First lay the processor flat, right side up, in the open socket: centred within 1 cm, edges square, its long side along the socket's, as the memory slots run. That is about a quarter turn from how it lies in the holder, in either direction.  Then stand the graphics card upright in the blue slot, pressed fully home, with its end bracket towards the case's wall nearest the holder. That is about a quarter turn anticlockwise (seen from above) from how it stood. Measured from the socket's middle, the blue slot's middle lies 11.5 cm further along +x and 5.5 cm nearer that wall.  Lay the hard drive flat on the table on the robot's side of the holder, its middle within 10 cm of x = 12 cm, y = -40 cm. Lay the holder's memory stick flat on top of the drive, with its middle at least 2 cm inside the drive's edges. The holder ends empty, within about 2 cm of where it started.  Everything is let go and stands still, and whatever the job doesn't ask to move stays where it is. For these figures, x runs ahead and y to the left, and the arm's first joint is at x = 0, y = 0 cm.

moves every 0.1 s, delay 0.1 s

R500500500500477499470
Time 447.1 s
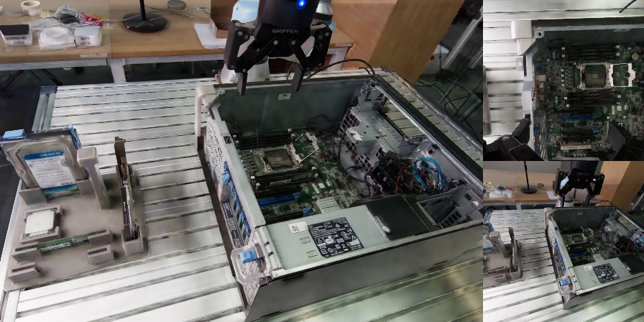C546 R520568352500600504597499524088

R500500500500453498470
R500500500500435497471
R500500500500436497487
R499500500500436497500
R499500500500436497500
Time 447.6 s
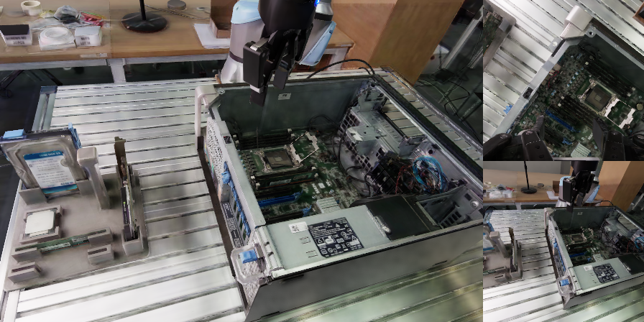C546 R520568352500600504553496585058

R499500500499436497500
R499500500499436497500
R499499499499436498500
R499500500500436498500
R500500500500436498500
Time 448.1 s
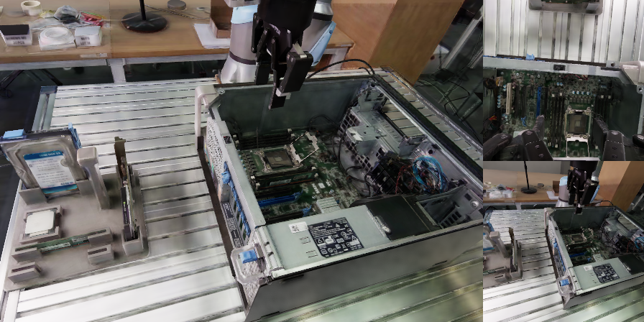C546 R520568351500600504456497590058

R501500500500435497500
R501499499500435497500
R500499499500435497500
R500500499500436498500
R500500500500436498500
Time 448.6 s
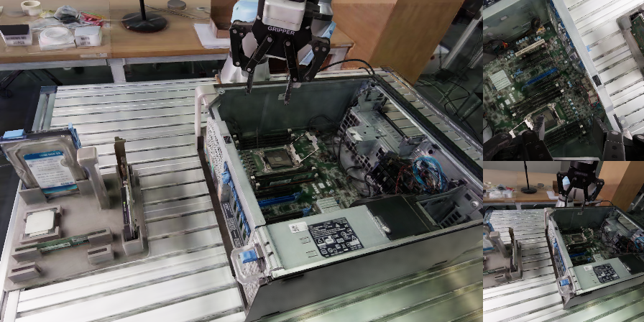C546 R520568351500600504400500509058

R501500500500459498500
R501500500500482499500
hold
hold
hold
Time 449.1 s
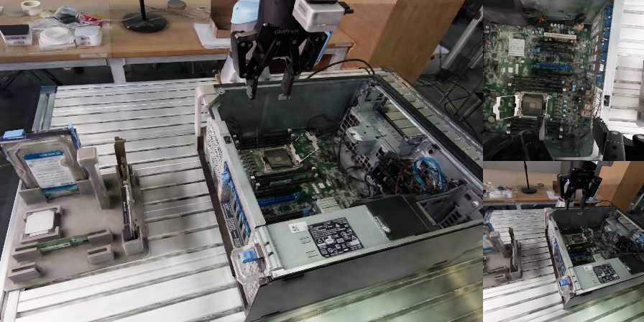C546 R520568352500600504407502464058

hold
R491499491
R464498470
R423498443498501500500
R380503427
R411504450
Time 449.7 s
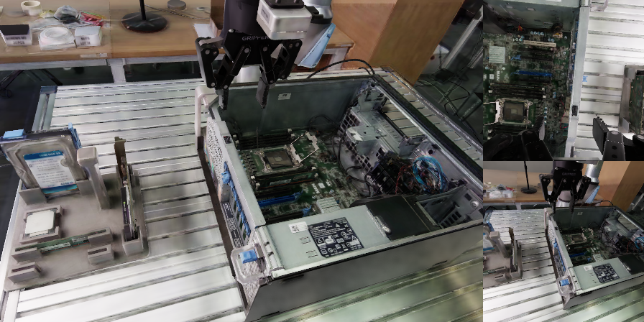C546 R503568339500600503407501464058

R394512455499501499500
R375520462498501500500
R387519467
R396523482
R406523491499501500500
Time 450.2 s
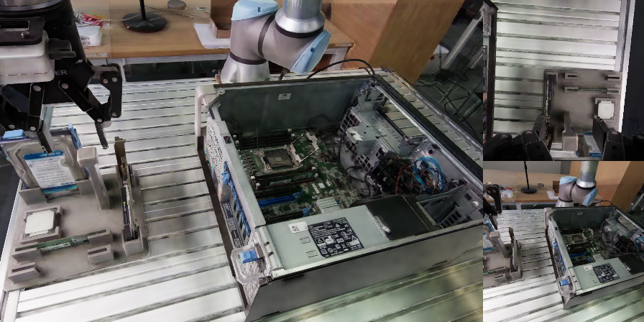C546 R455574319500600501406500465058

R401525494
R455513500
R488503501
R498500500
hold
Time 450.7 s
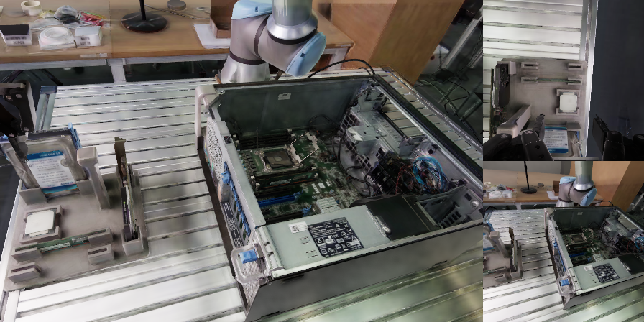C546 R429581317500600500406500466058

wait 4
R497510500
R494536499
R491569500
R491594504
R495599508
R499588511501501500500
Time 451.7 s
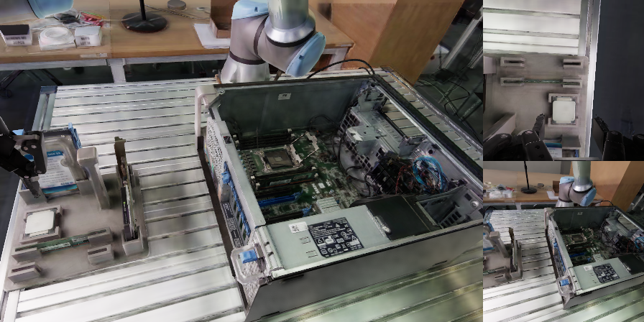C546 R426605317500600500406500466058

R502560509
R501528506
R501508502
hold
hold
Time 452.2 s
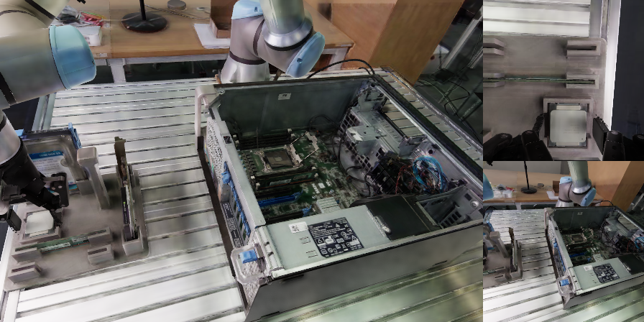C546 R426625320500600500406500467058

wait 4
R500501501
R500501501500500500470
R500500501500500500470
R499500500500500500471
R499500500500500500486
R499500500500500500487
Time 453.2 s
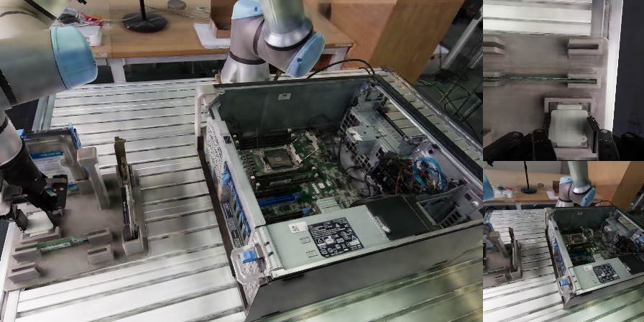C546 R426625320500600500406500467042

R500500500500500500487
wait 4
R500483500
R500467500
R499448500499507500490
R499444499499513500490
R500441499499520500490
R500442499500521501490
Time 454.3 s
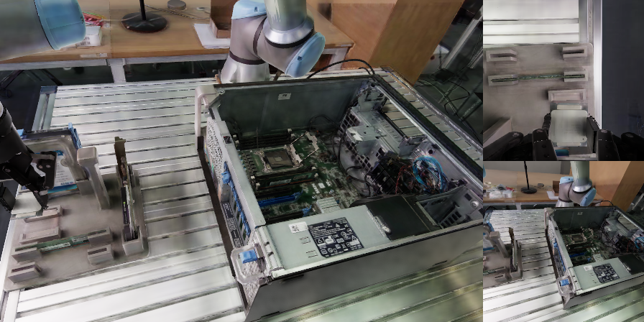C546 R426609320501600500403501476042

R506444501500522501490
R510446503500521501490
R522449506499521500490
R528451507499521500490
R522469504499513500490
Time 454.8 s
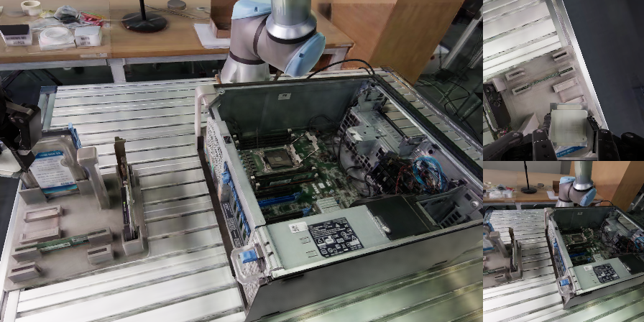C546 R430585322500600500401500511042

R511487501500505500490
R502500499
R502500499
R502500499
R502500499
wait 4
R502499500
R508498500500502500490
R518496500500504500490
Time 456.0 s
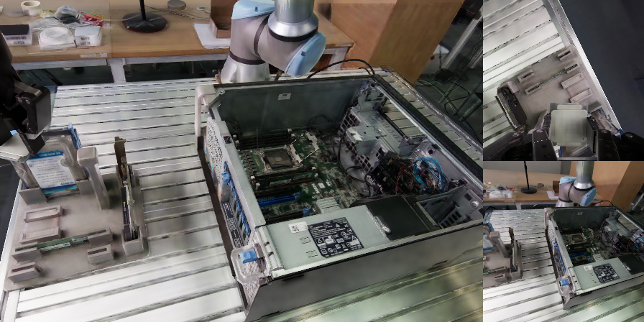C546 R434580323500600500402500518042

R528494500500507500490
R537493501500509501490
R544492503500511501490
R551491505500513500490
R556491507500514500490
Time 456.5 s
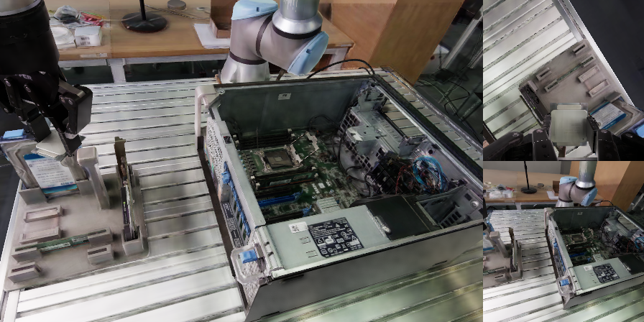C546 R449577324500600500405500531042

R562492510500516500490
R566493514500516500490
R567494517500518500490
R568495521500518500490
R568497525500519500490
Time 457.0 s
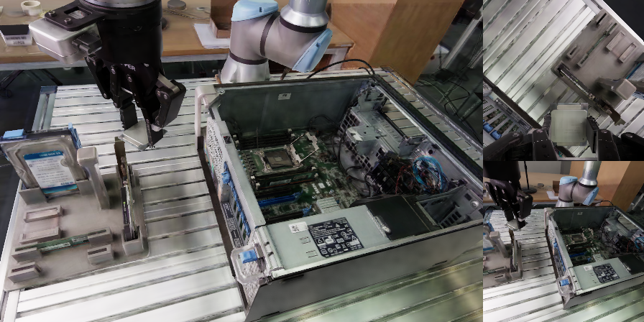C546 R478574329500600500416500554042

R567499529500519500490
R565501532500519500490
R563502534500519500490
R558504536500519501490
R554506537500518500490
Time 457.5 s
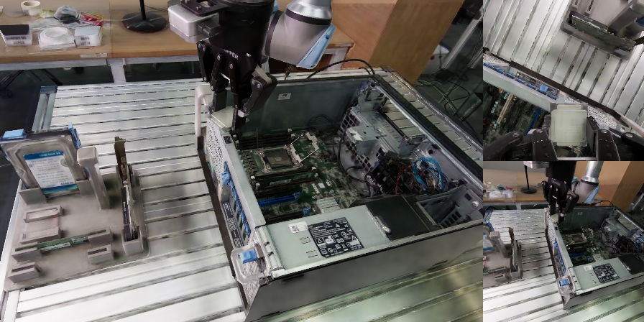C546 R507574343500600500435500576042

R549507537500517500490
R544508536500516500490
R540509535500516500490
R534509533500514500490
R529508530500512500490
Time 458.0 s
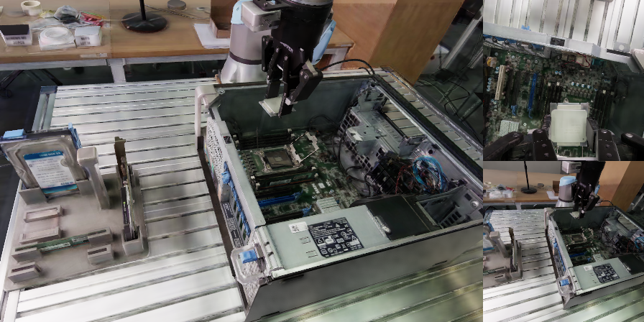C546 R528578360500600500457499590042

R523507526500510500490
R518507522500509500490
R513505516500507500490
R508503509500504500490
R503501504
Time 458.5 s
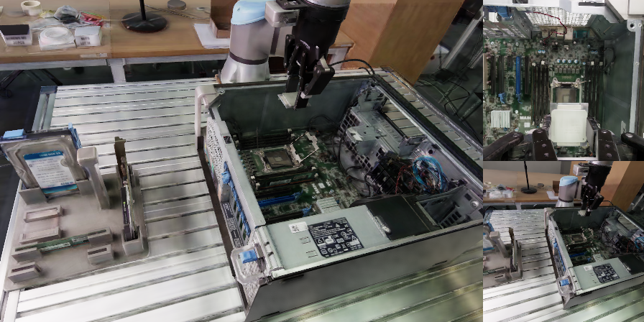C546 R537581370500600500470500595042

hold
hold
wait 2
R500506498
R499522494
R498543490
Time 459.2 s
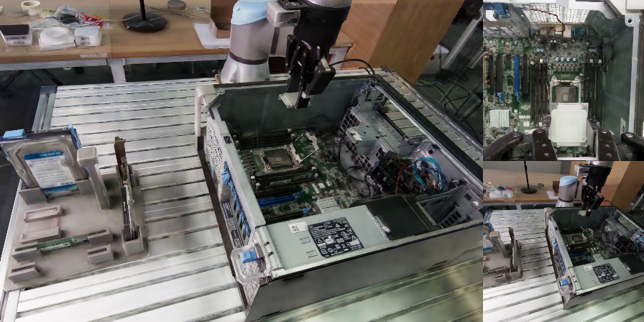C546 R537582370500600500471500596042

R498562491
R499571495
R501572502
R502564508
R502551511
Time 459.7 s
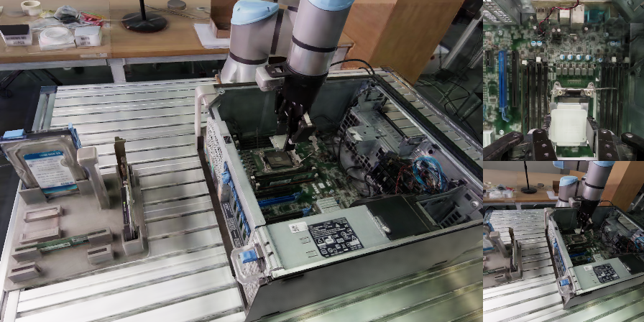C546 R537610368500600500471500596042

R501532509
R501515505
R500503501
hold
hold
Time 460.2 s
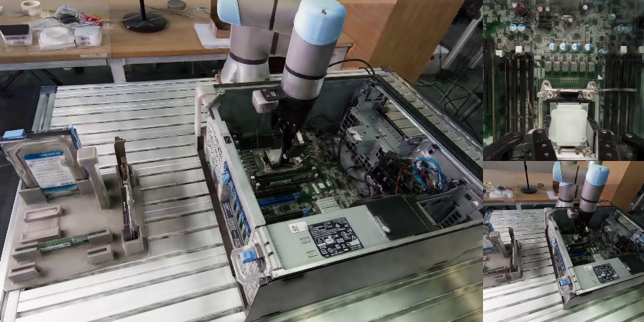C546 R538621371500600500471500596042

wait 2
R500501500
R500502500
R500503500
R500503501
R501502501
R501502501
R500502501
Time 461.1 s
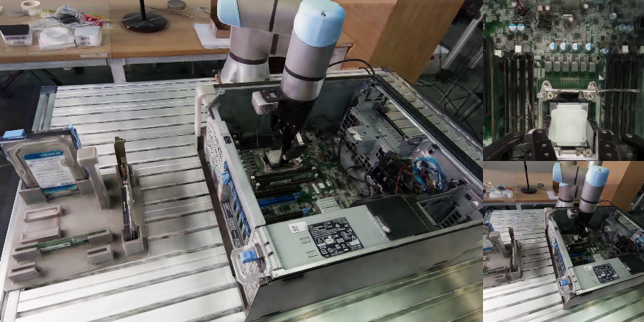C546 R538621371500600500471500596042

R500503501
R500502501
hold
hold
hold
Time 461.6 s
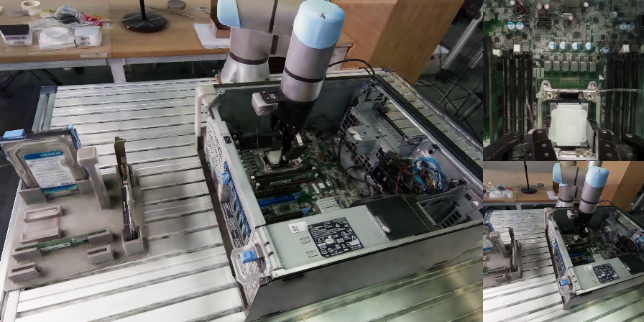C546 R538622371500600500471500596042

R500500500501499500514
hold
hold
R501500499499500500496
R502499496498500500489
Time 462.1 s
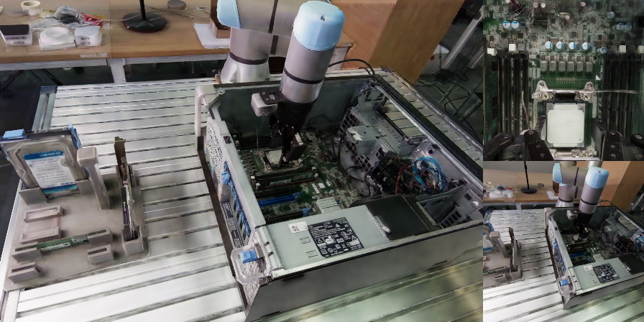C546 R537623372499600502470498595055

R502498496498500500489
hold
hold
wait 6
R499494501
R499488501
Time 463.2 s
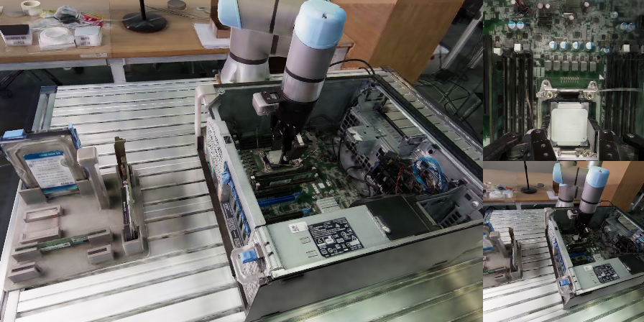C546 R538622371499600500470499596044

R499475501
R499467500
R498453500
R498446500
R493441495500500500508
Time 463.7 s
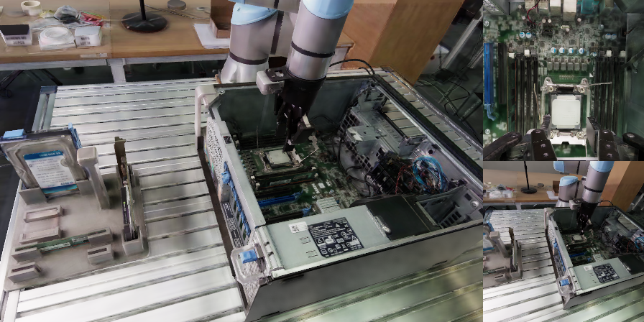C546 R538608371499600501470499595044

R489442491500501500508
R483444486500501500508
R481445484
R486466488
R493486494
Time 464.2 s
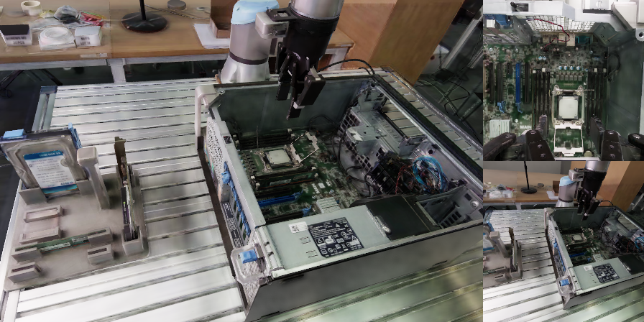C546 R532583366499600500470499595052

hold
R499502500
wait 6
R498499498500501500500
R493498493500506500500
R485495485500513500500
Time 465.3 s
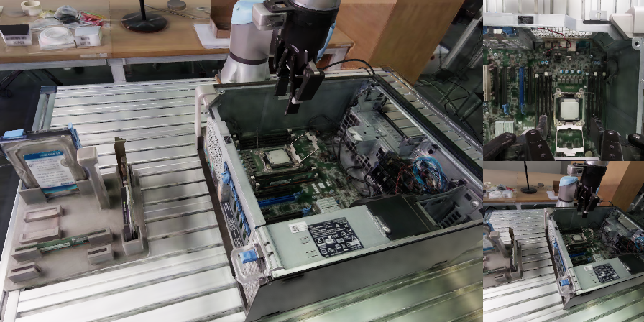C546 R531581365499600501472499596052

R476493476501520500500
R468492469501526501500
R461492465501530501500
R454493462501534501500
R447494460501537501500
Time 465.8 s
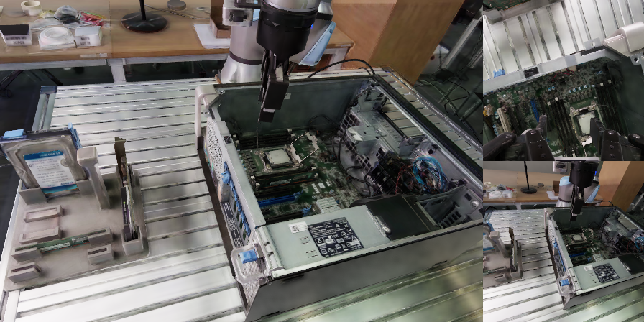C546 R518578354499600502507498600052

R442497460501540501500
R438499462501541502500
R436501464501540502500
R435503467501539502500
R436505472501537501500
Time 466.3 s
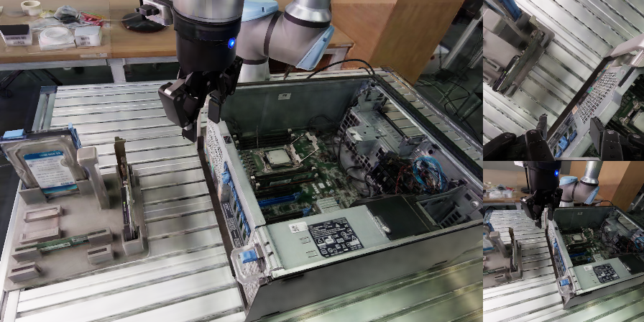C546 R492578336499600505564497577052

R440506477500534501500
R446507482500530501500
R455506486500525502500
R465505489501519501500
R478503494501511501500
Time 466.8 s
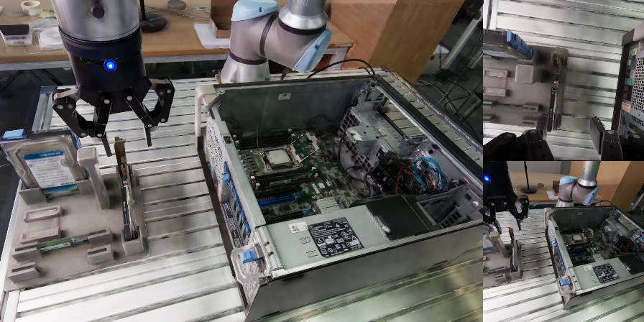C546 R467581327499600506593498538052

R490501497500505500500
R498500499
R499499499
hold
hold
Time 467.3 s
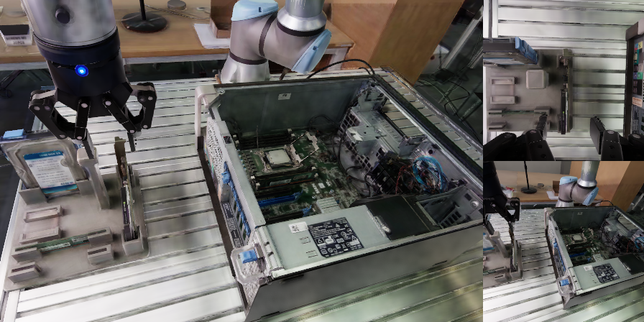C546 R463582326500600506595499531052

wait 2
R499516498
R498551497
R499584498
R502579502
R502543502
R501512501
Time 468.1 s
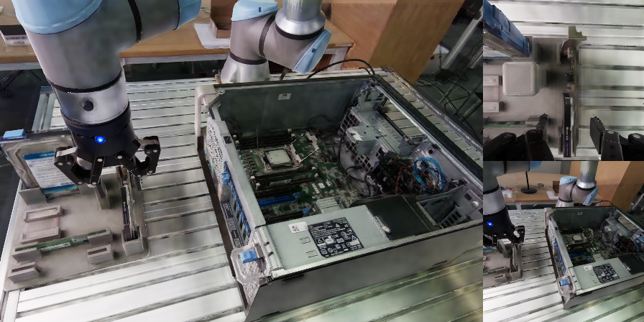C546 R463605326499600506595499531052

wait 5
R500506500
R500512500
R501517500
R501518500
R501518500
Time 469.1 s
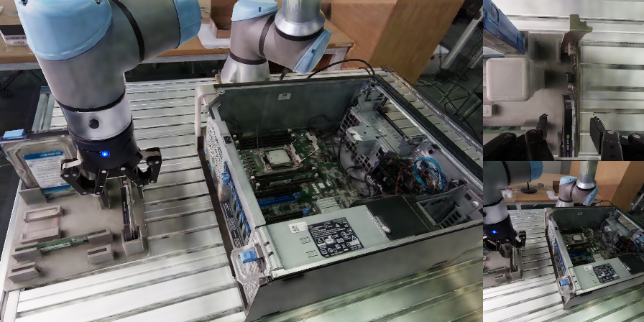C546 R463611326499600506595499531052

R501518500
R502512501
R502508501
R501505500
R501504500500500500460
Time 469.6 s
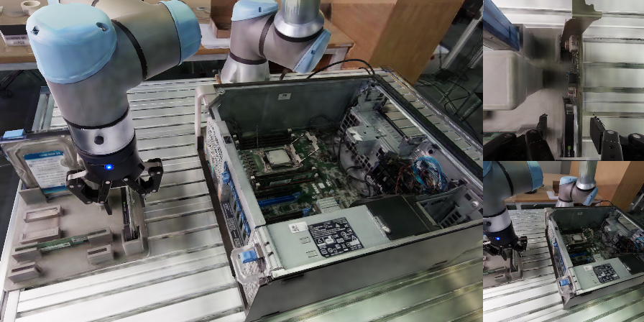C546 R463616326499600506595499531052

R501502500500500500460
R501501500500500501460
R501500500500500501465
R502501501501500500481
R502500501501500500484
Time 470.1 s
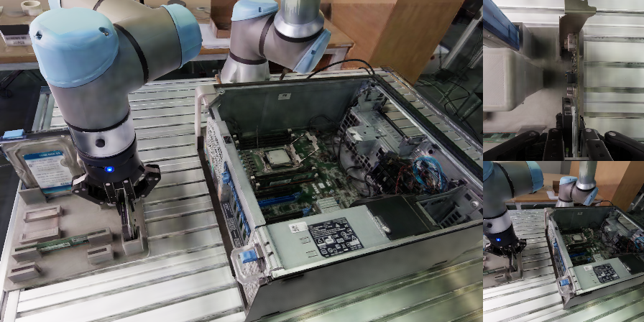C546 R463617326499600506595499531016

R502500501500500500484
R501501500500500500484
hold
hold
hold
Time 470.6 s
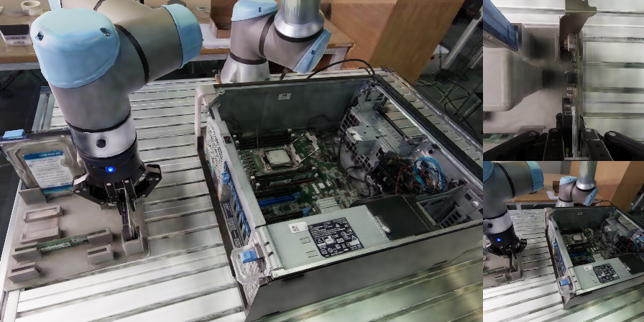C546 R463617326499600506595499530016

hold
R501487500
R501474500
R500455499
R500448499
R500442499
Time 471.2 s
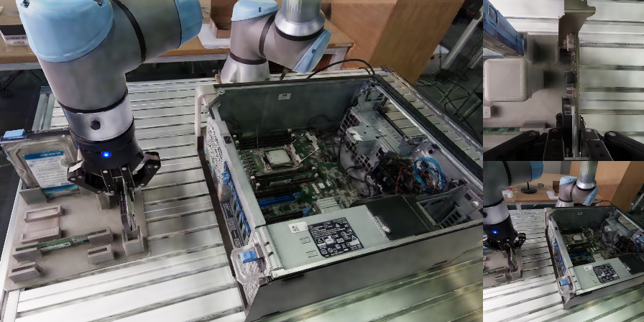C546 R463608326499600507595499530016

R500443499
R500442499
R501443499
R501442499
R501442499
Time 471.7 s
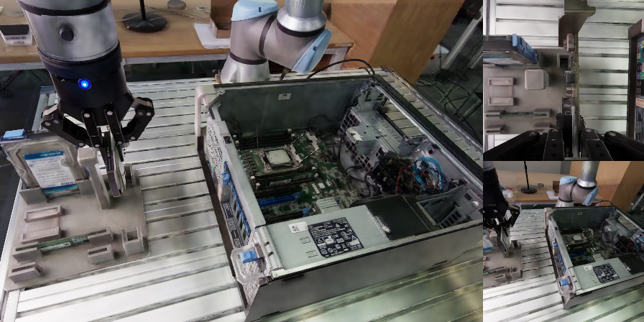C546 R463583326499600507595499530016

R500462499
R501483500
hold
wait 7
R504500499500497500490
R516499498500491499490
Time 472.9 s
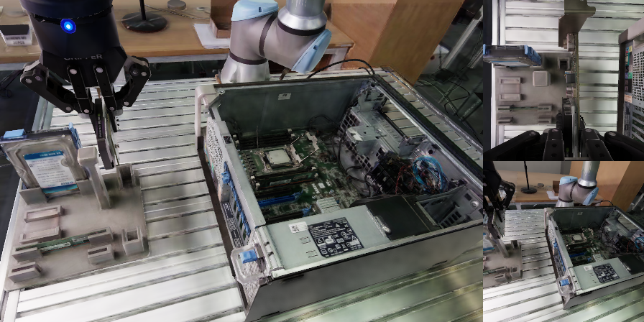C546 R464571326499600507595499531016

R534499496500482499490
R552498496499474499490
R567498497499466499490
R576498500499460498490
R583499504500455498490
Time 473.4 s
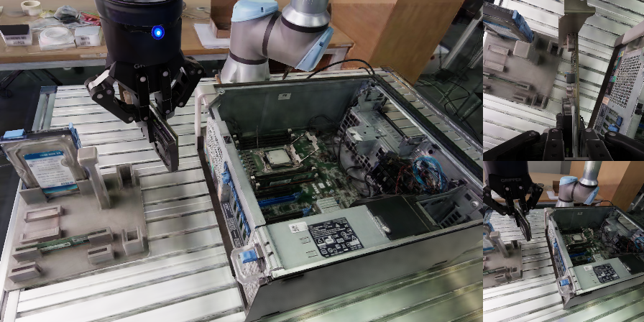C546 R483570325499600505578498562016

R586499510500453498490
R586499516500453498490
R582500520499454498490
R574501523499457498490
R565502524499461498490
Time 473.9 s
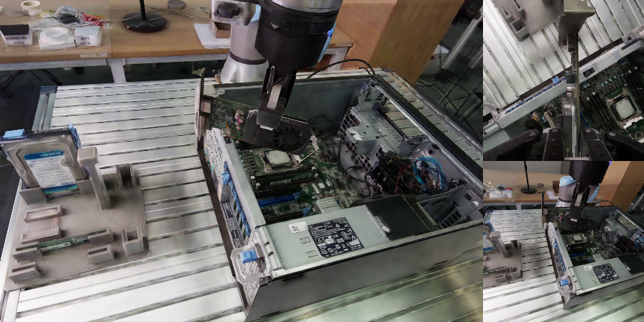C546 R521570331498600504517496598016

R553501523500467498490
R540501518500475499490
R524501512500484499490
R510501505500493500490
R502500501
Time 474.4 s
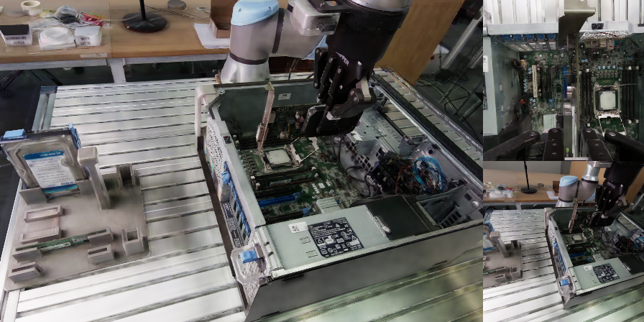C546 R541570339499600503475497597016

hold
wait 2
R499509497
R497534493
R495566491
R493588494
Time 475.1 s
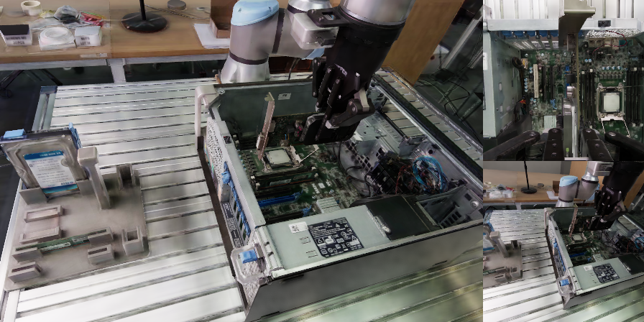C546 R541577338499600503474497597016

R492592500
R493580507
R495555508
R497525506
R498507502
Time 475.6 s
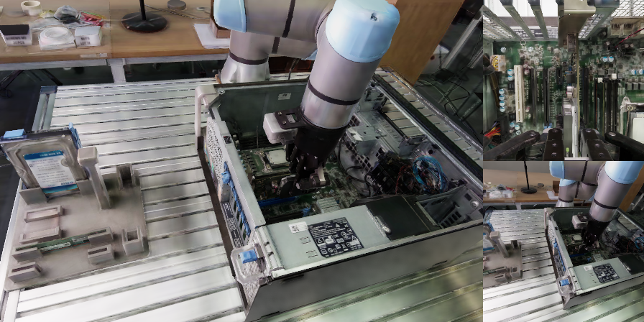C546 R539610338499600503474497597016

R498501501
R498501501
R498501501
R498501501
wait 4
R499500500
R497501499
R496501499
R496501499
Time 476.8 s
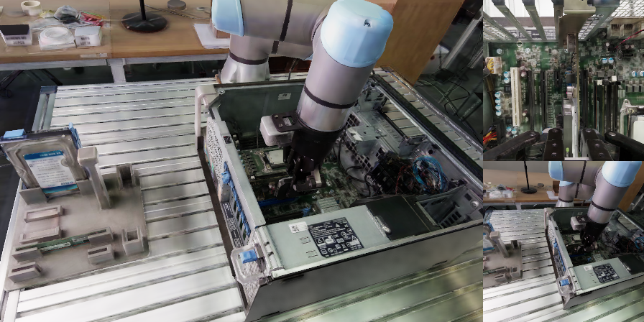C546 R538611339499600503474497597016

R497501500
R497501500
R498502499500500499490
R498502499
R498502499
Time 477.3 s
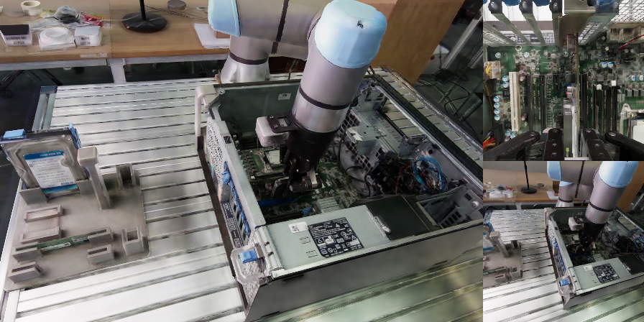C546 R537612338500600503474497597016

R498501499
R499502499
R500502500
R500502500
R500502500
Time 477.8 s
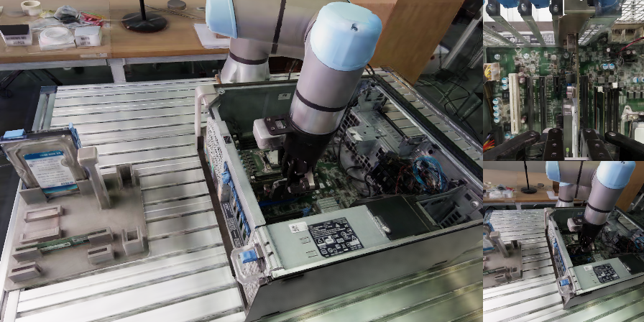C546 R536612338500600503474497597016

R500502499
R500503499
R500503500
R500503500
R501502500
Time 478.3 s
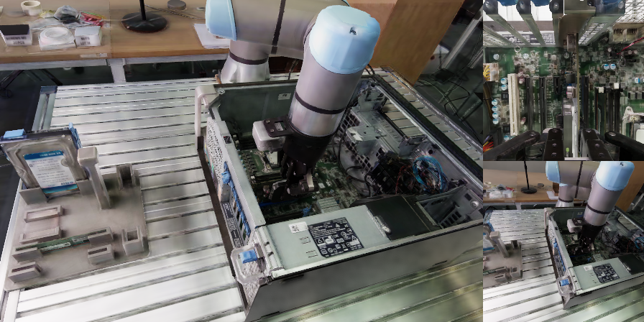C546 R536613338500600503474497597016

hold
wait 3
R501501500
R501502500
R501502500
R501502500
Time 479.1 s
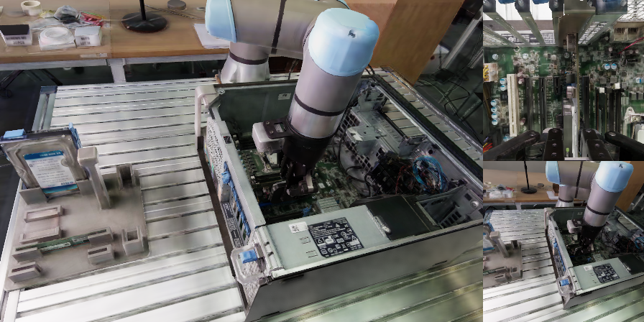C546 R536614338500600503475497597016

hold
R501501500
R501501500
hold
R501501500
hold
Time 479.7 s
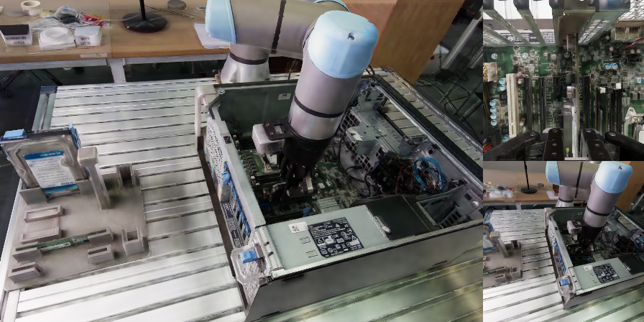C546 R536615338500600503474497597016

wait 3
R500501500499500499514
R500501500499500499514
R500501500500500499514
R498500500500501500508
hold
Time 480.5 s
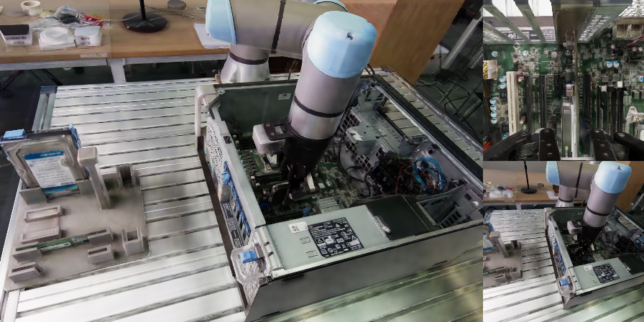C546 R537615338501600502474498597030

hold
hold
hold
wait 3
R500486500500500500520
R500472500500500500520
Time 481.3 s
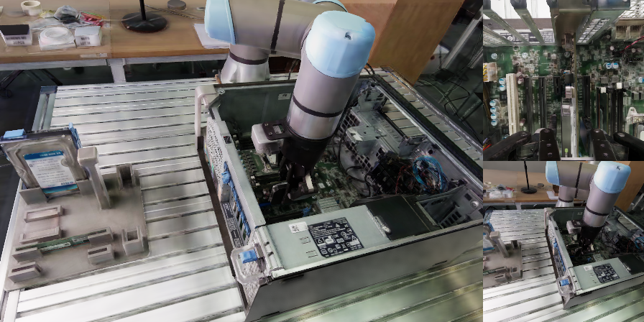C546 R536615338501600502475498597030

R496455499500499500520
R491450499500499500507
R482448499499498501500
R477450500498498501500
R473452500498497501500
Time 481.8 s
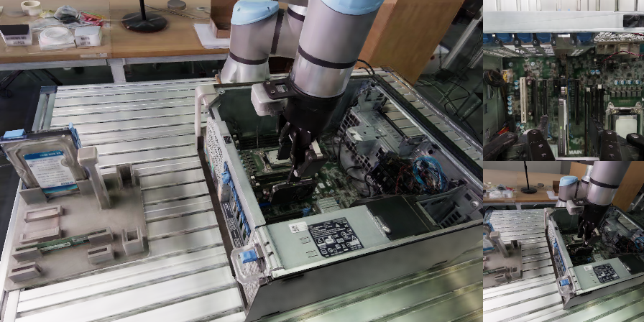C546 R532595338500600502473498596050

R473451500498497500500
R483469499
R493486499
hold
hold
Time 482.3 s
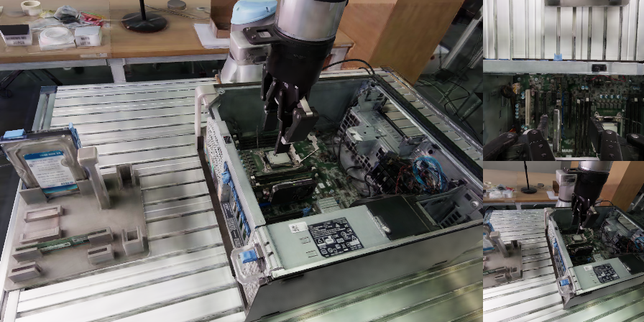C546 R524581338500600500470500596050

R494500497
R475500490
R447499483
R418499478
R395500480500499500500
R379502487
R369503498500498500500
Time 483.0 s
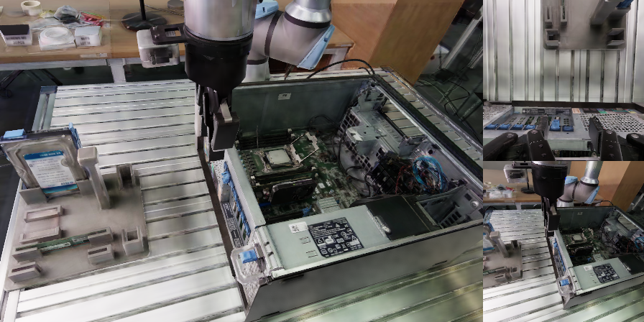C546 R493581331500600500470500595050

R367505511
R373506522500498500500
R390506528
R414505527
R446504520500499500500
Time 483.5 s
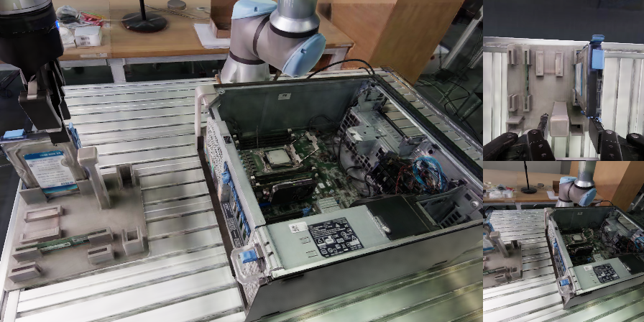C546 R438583337500600500467500595050

R476502510
R494501503
hold
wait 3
R500506501
R500512501
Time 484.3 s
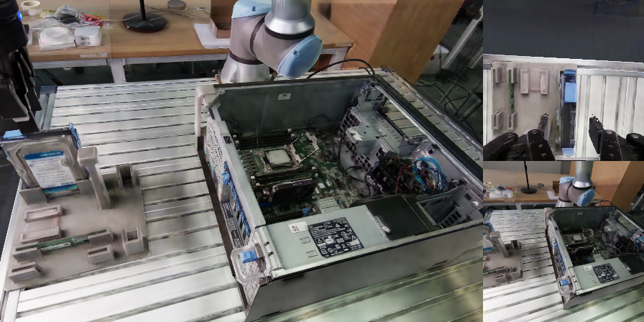C546 R428584341500600500467500594050

R500517501
R500516500
R501516500
R501516500
R501517500
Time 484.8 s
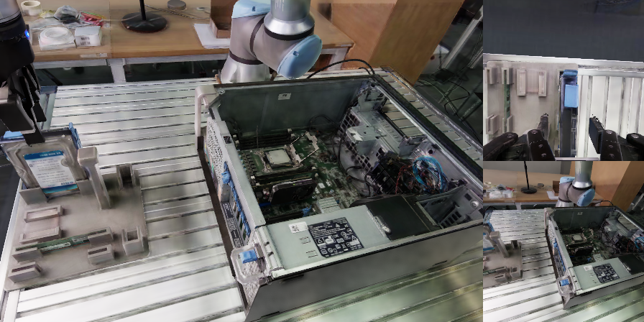C546 R428590341500600500467500594050

R500517500
R501517500
R501515501
R501511501
R500508500
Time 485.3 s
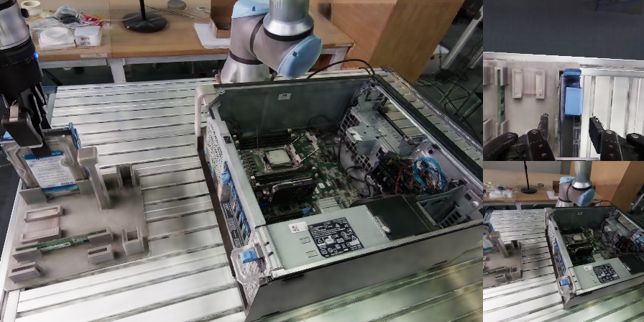C546 R428597341500600500467500594050

R500505500501500500462
R500503500501500500462
R501501500500500500463
R501499499500499500479
R501499499500499500486
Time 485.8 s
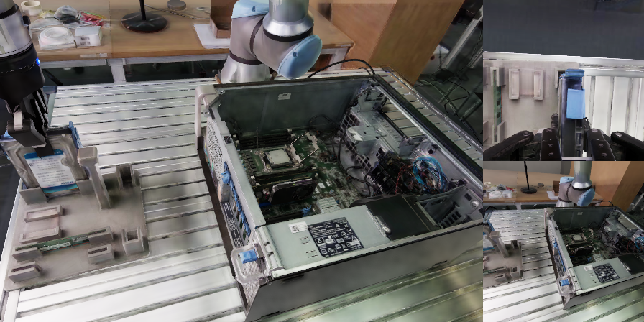C546 R428599341500600500467500594026

R501499500500500500486
R501499499500500500486
hold
hold
hold
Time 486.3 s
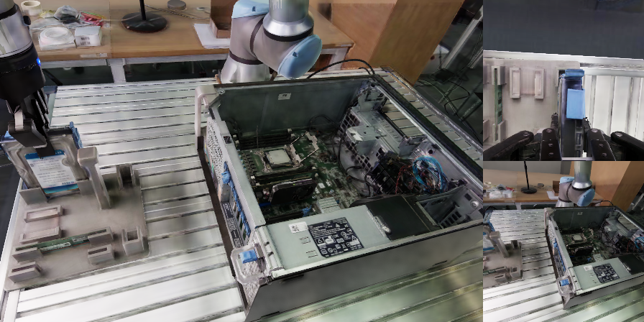C546 R428599341500600500466500594026

hold
R499485500
R499471500
R499454501
R499449503499500499490
R495456512492500497490
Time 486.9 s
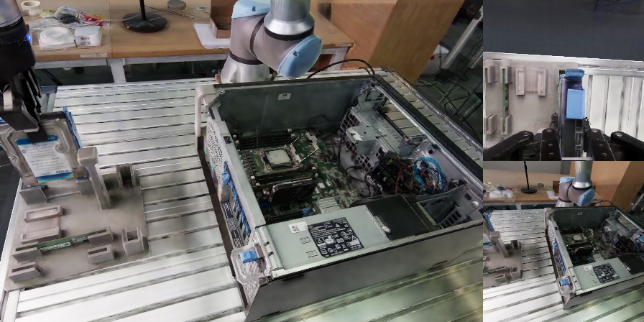C546 R428588341500600500466500594026

R492468521485500495490
R489477529481501494490
R489478529481501493490
R489478530482501493490
R490478530482500493490
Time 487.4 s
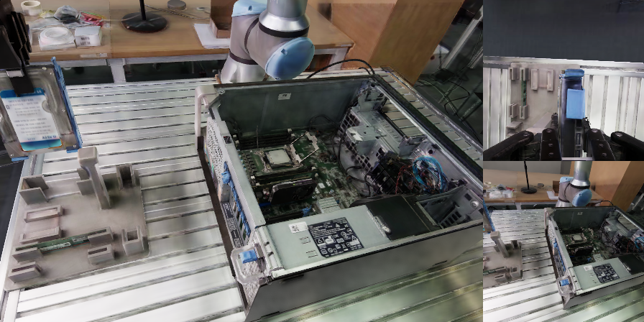C546 R425573350508597477467524591026

R494486520488500496490
R496495510495500498490
R500502501
R499501501
hold
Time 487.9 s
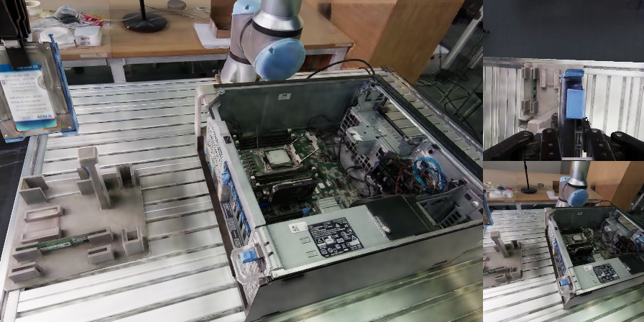C546 R423569357512593465468537587026

hold
R499505504499500499490
R497515514498499497490
R496531529496499494490
R496544542493498492490
R499552550489498491490
R503554553486498491490
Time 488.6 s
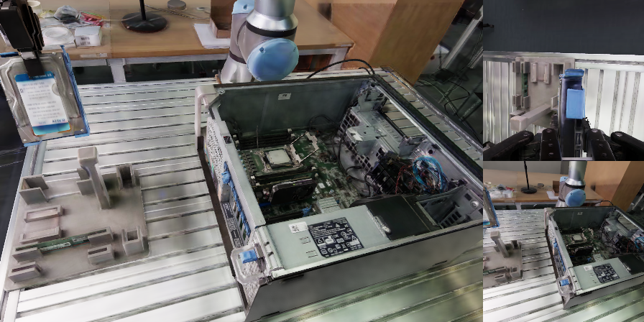C546 R422580367520589459469545584026

R507552552484500492490
R511547548482502494490
R513539541482504497490
R513531532483504498490
R510522523487504500490
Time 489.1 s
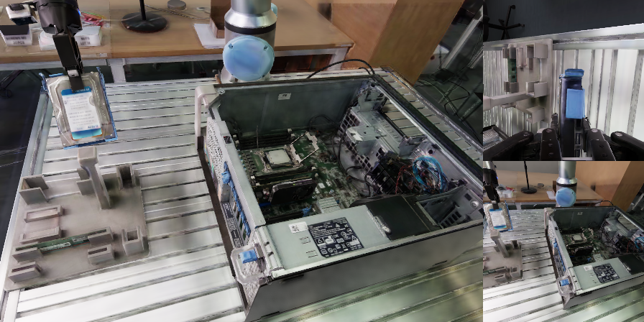C546 R425601388527574438475568569026

R506513514491503500490
R503505507496502500490
R501501502
hold
hold
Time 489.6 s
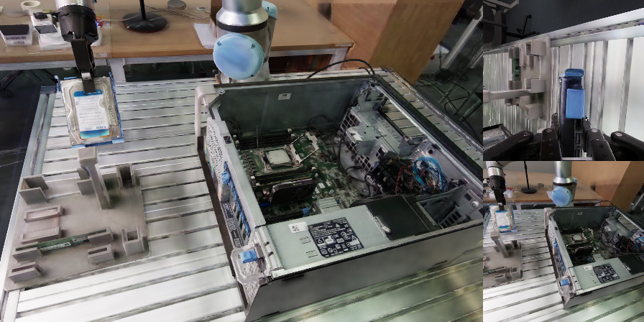C546 R428605393525567430477574563026

hold
R500507501
R500513501
R500513501
R501506500500500500514
R500501500500500500510
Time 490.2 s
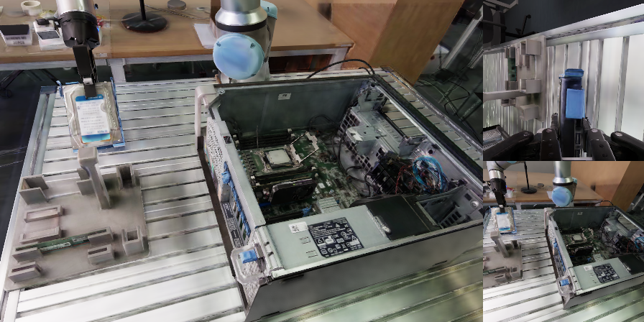C546 R427608393525567430478574563026

R501501500500500500510
hold
hold
hold
hold
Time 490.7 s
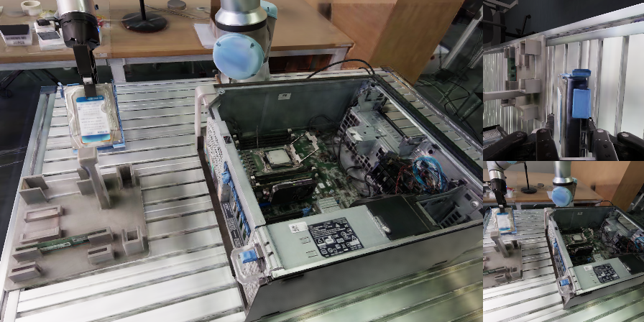C546 R428609393525567430478574563036

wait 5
R499504504500500500516
R497509507500500500516
R496513509500500500516
R497514509
R497514509
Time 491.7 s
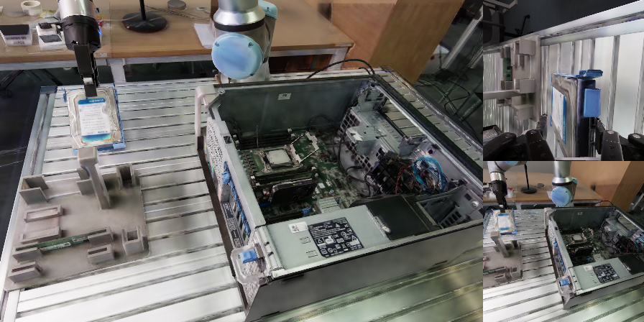C546 R427612395525567430477574563052

R497514509
R498509505
R497507507
R497507509
R495510513
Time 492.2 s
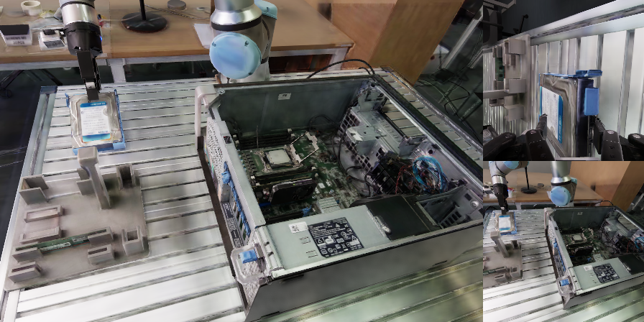C546 R426616399525567430478574563052

R495510513
R494510513
R495509511
R498485502504500501500
R502460493507500502500
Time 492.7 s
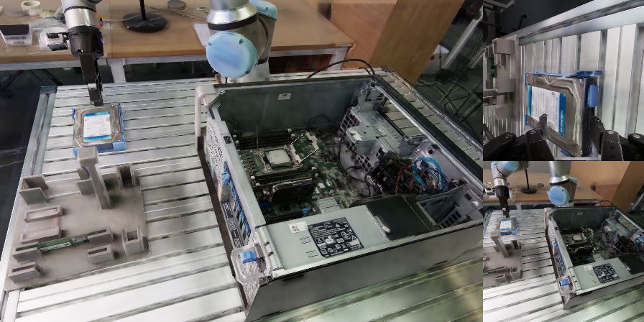C546 R424620404525567430478574563052

R506446479514500505500
R509451472518499507500
R511455466521499508500
R512455467521499508500
R507470478514500505500
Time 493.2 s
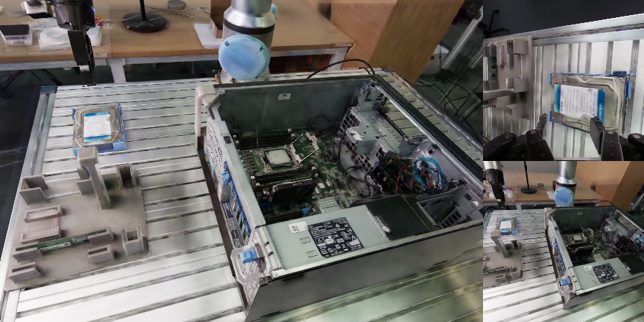C546 R427600394519584448472555579052

R503486490506500503500
hold
hold
hold
hold
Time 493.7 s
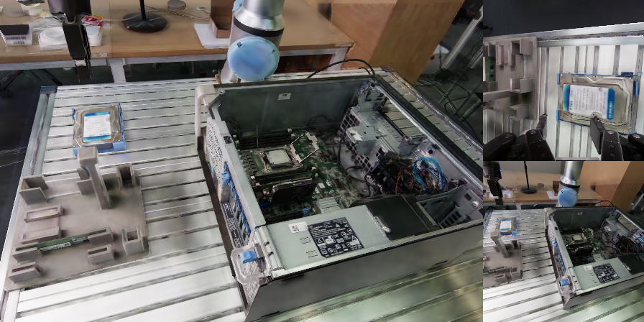C546 R429595390516588456470547583052

R499500497501500500500
R497502490504499499500
R494505478507498498500
R491508464511497497500
R490512451513497498500
R491515438516497499500
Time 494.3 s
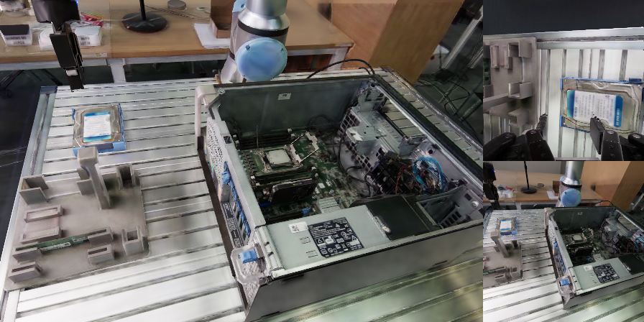C546 R426597382518592465470540587052

R494519426516498501500
R500522415516499504500
R508525408515499506500
R516526405514499508500
R523526406511500509500
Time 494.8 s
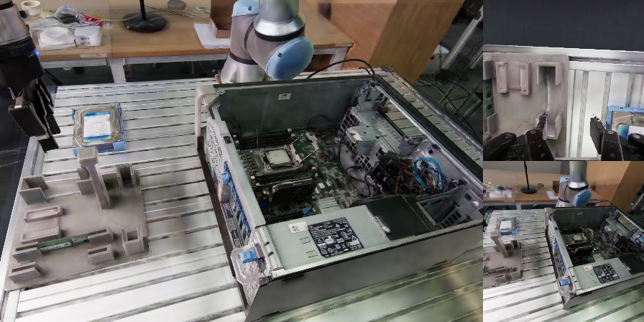C546 R426606347514598488467516593052

R530526413509500510500
R532523425506500509500
R529518442504500507500
R520512463502500505500
R510506483
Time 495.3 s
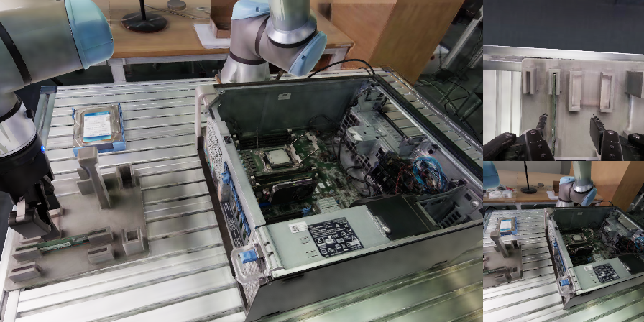C546 R437615314501600500466501594052

R503502495
hold
R501501498
hold
hold
hold
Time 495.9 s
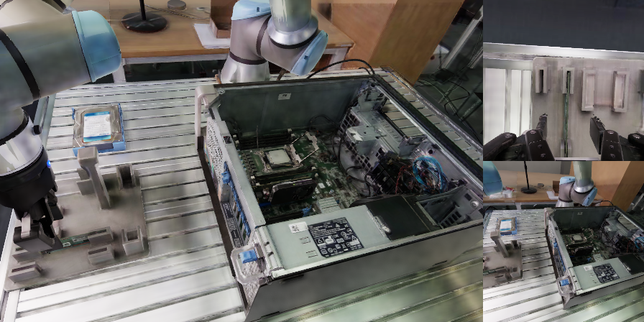C546 R439616311500600500466500594052

hold
R500506500500500500470
R500512500500500500470
R501517501500501499470
R502518501500501499486
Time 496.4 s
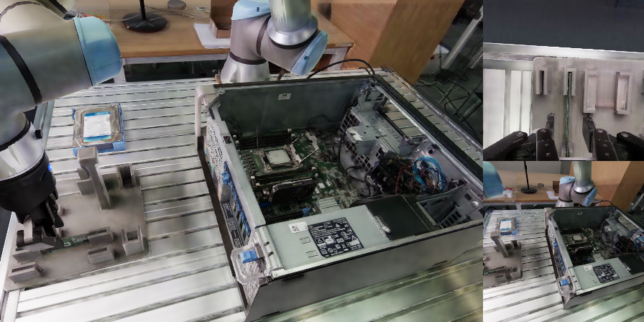C546 R439619310499600500466500594029

R501513501
R500508501
R500505502
R500504502500500500478
R500503502500500500478
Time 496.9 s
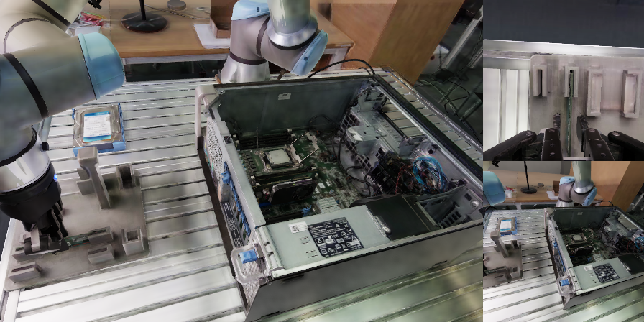C546 R439623310500600500467500594022

R500501502500500500478
R500501501500500500494
hold
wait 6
R500485502
R500470502
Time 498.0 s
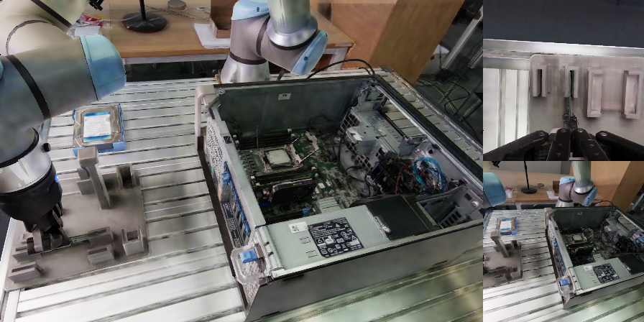C546 R439623310500600500466500594002

R490455509504501501498
R480453515507502502498
R468455525512503503499
R464459530513504503499
R462461533514504504499
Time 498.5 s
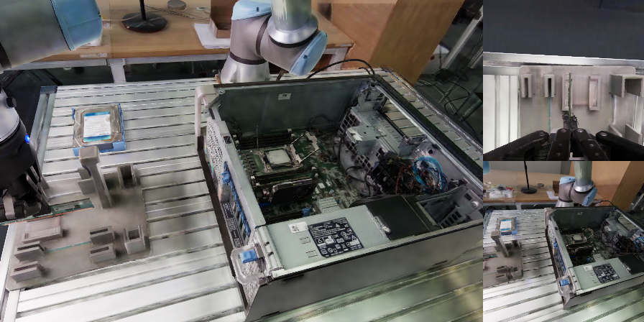C546 R433606317498599510468490594001

R462462533514504504499
R475474521509503503499
R487488509503502501499
hold
hold
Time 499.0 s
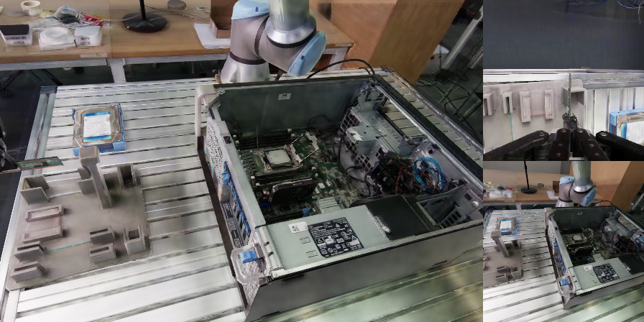C546 R422595326495597525473475593001

hold
hold
R499508515504502501499
R499527550514505503499
R501548596526510505499
R506555629535511507499
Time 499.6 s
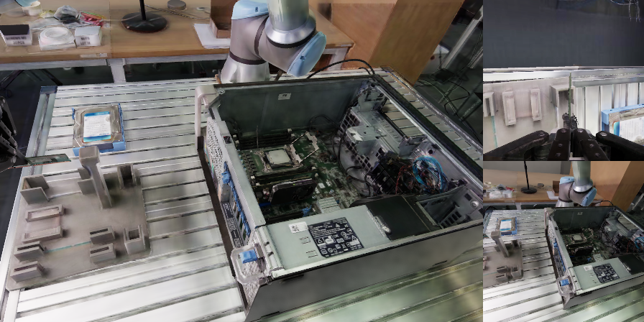C546 R422601337494594534477465591001

R513548636536509508499
R517533619532505508499
R514518581521503506498
R507506537510501503499
R501500509
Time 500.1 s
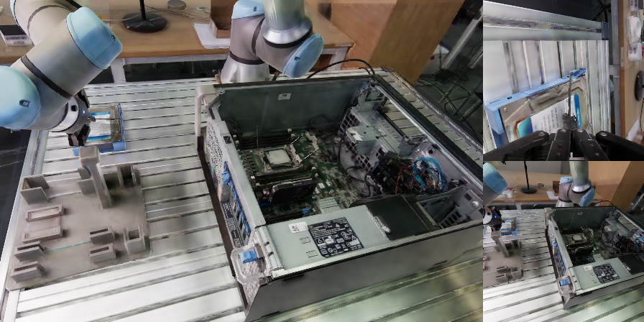C546 R427618386491568573492426567001

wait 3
R499505499
R499510499
R500510500500500500514
R501505501500500500510
R501502501500500499510
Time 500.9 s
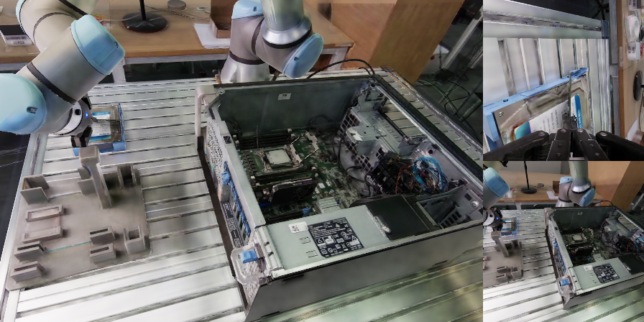C546 R427620387491567574492426567007

hold
hold
hold
hold
hold
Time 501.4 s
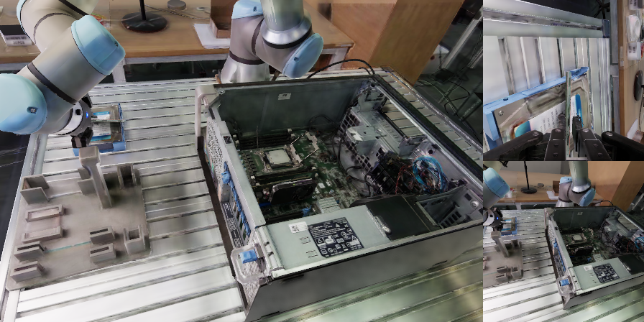C546 R427620387491567573492426567011

hold
hold
hold
R501499494500500500529
R502497488500500500529
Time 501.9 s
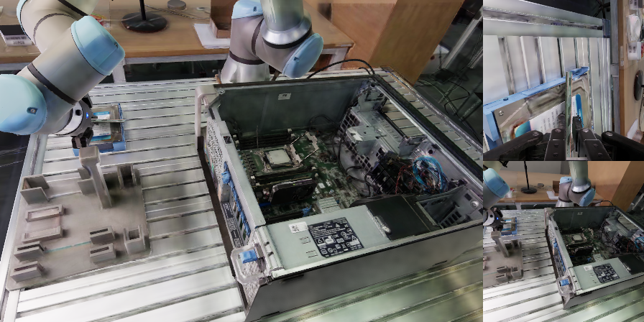C546 R427620387491567574492426567011

R502496483500500500528
R503496483500500500515
R503483479
R504469475
R504457471
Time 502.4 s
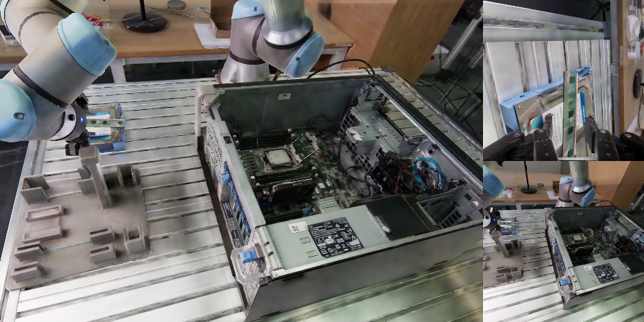C546 R427616380492567574492426567040

R504456471
R503471481
R502487491
R502499499
R502499499
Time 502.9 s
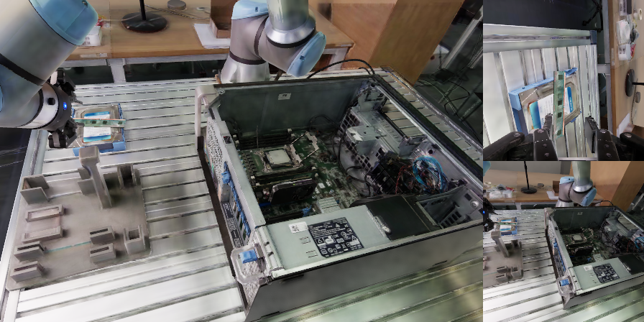C546 R428604372492567574492426567040

R502499499
hold
hold
hold
hold
hold
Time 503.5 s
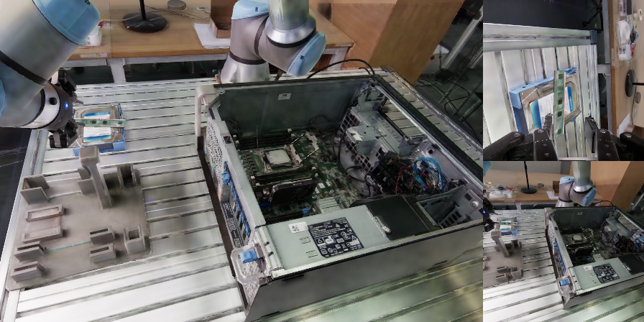C546 R429603372492567574492426567040

hold
hold
hold
hold
hold
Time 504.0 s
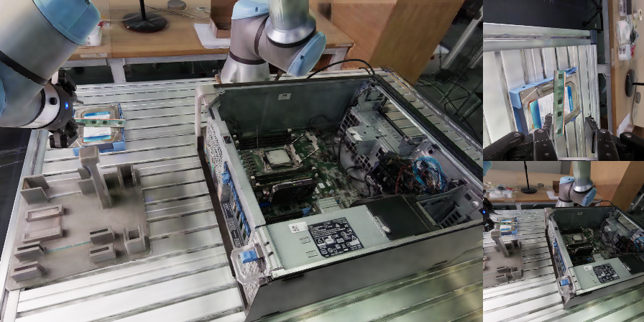C546 R429603372492567574492426567040

hold
hold
hold
hold
hold
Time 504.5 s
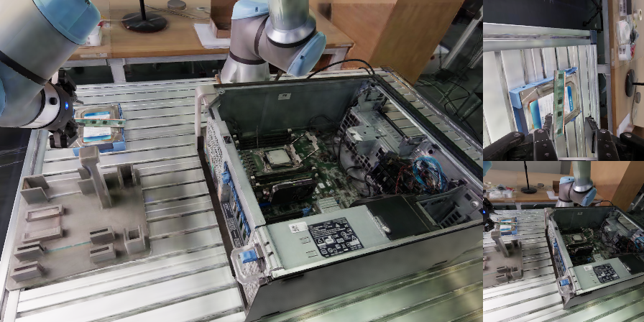C546 R429603372492567574492426567040

done
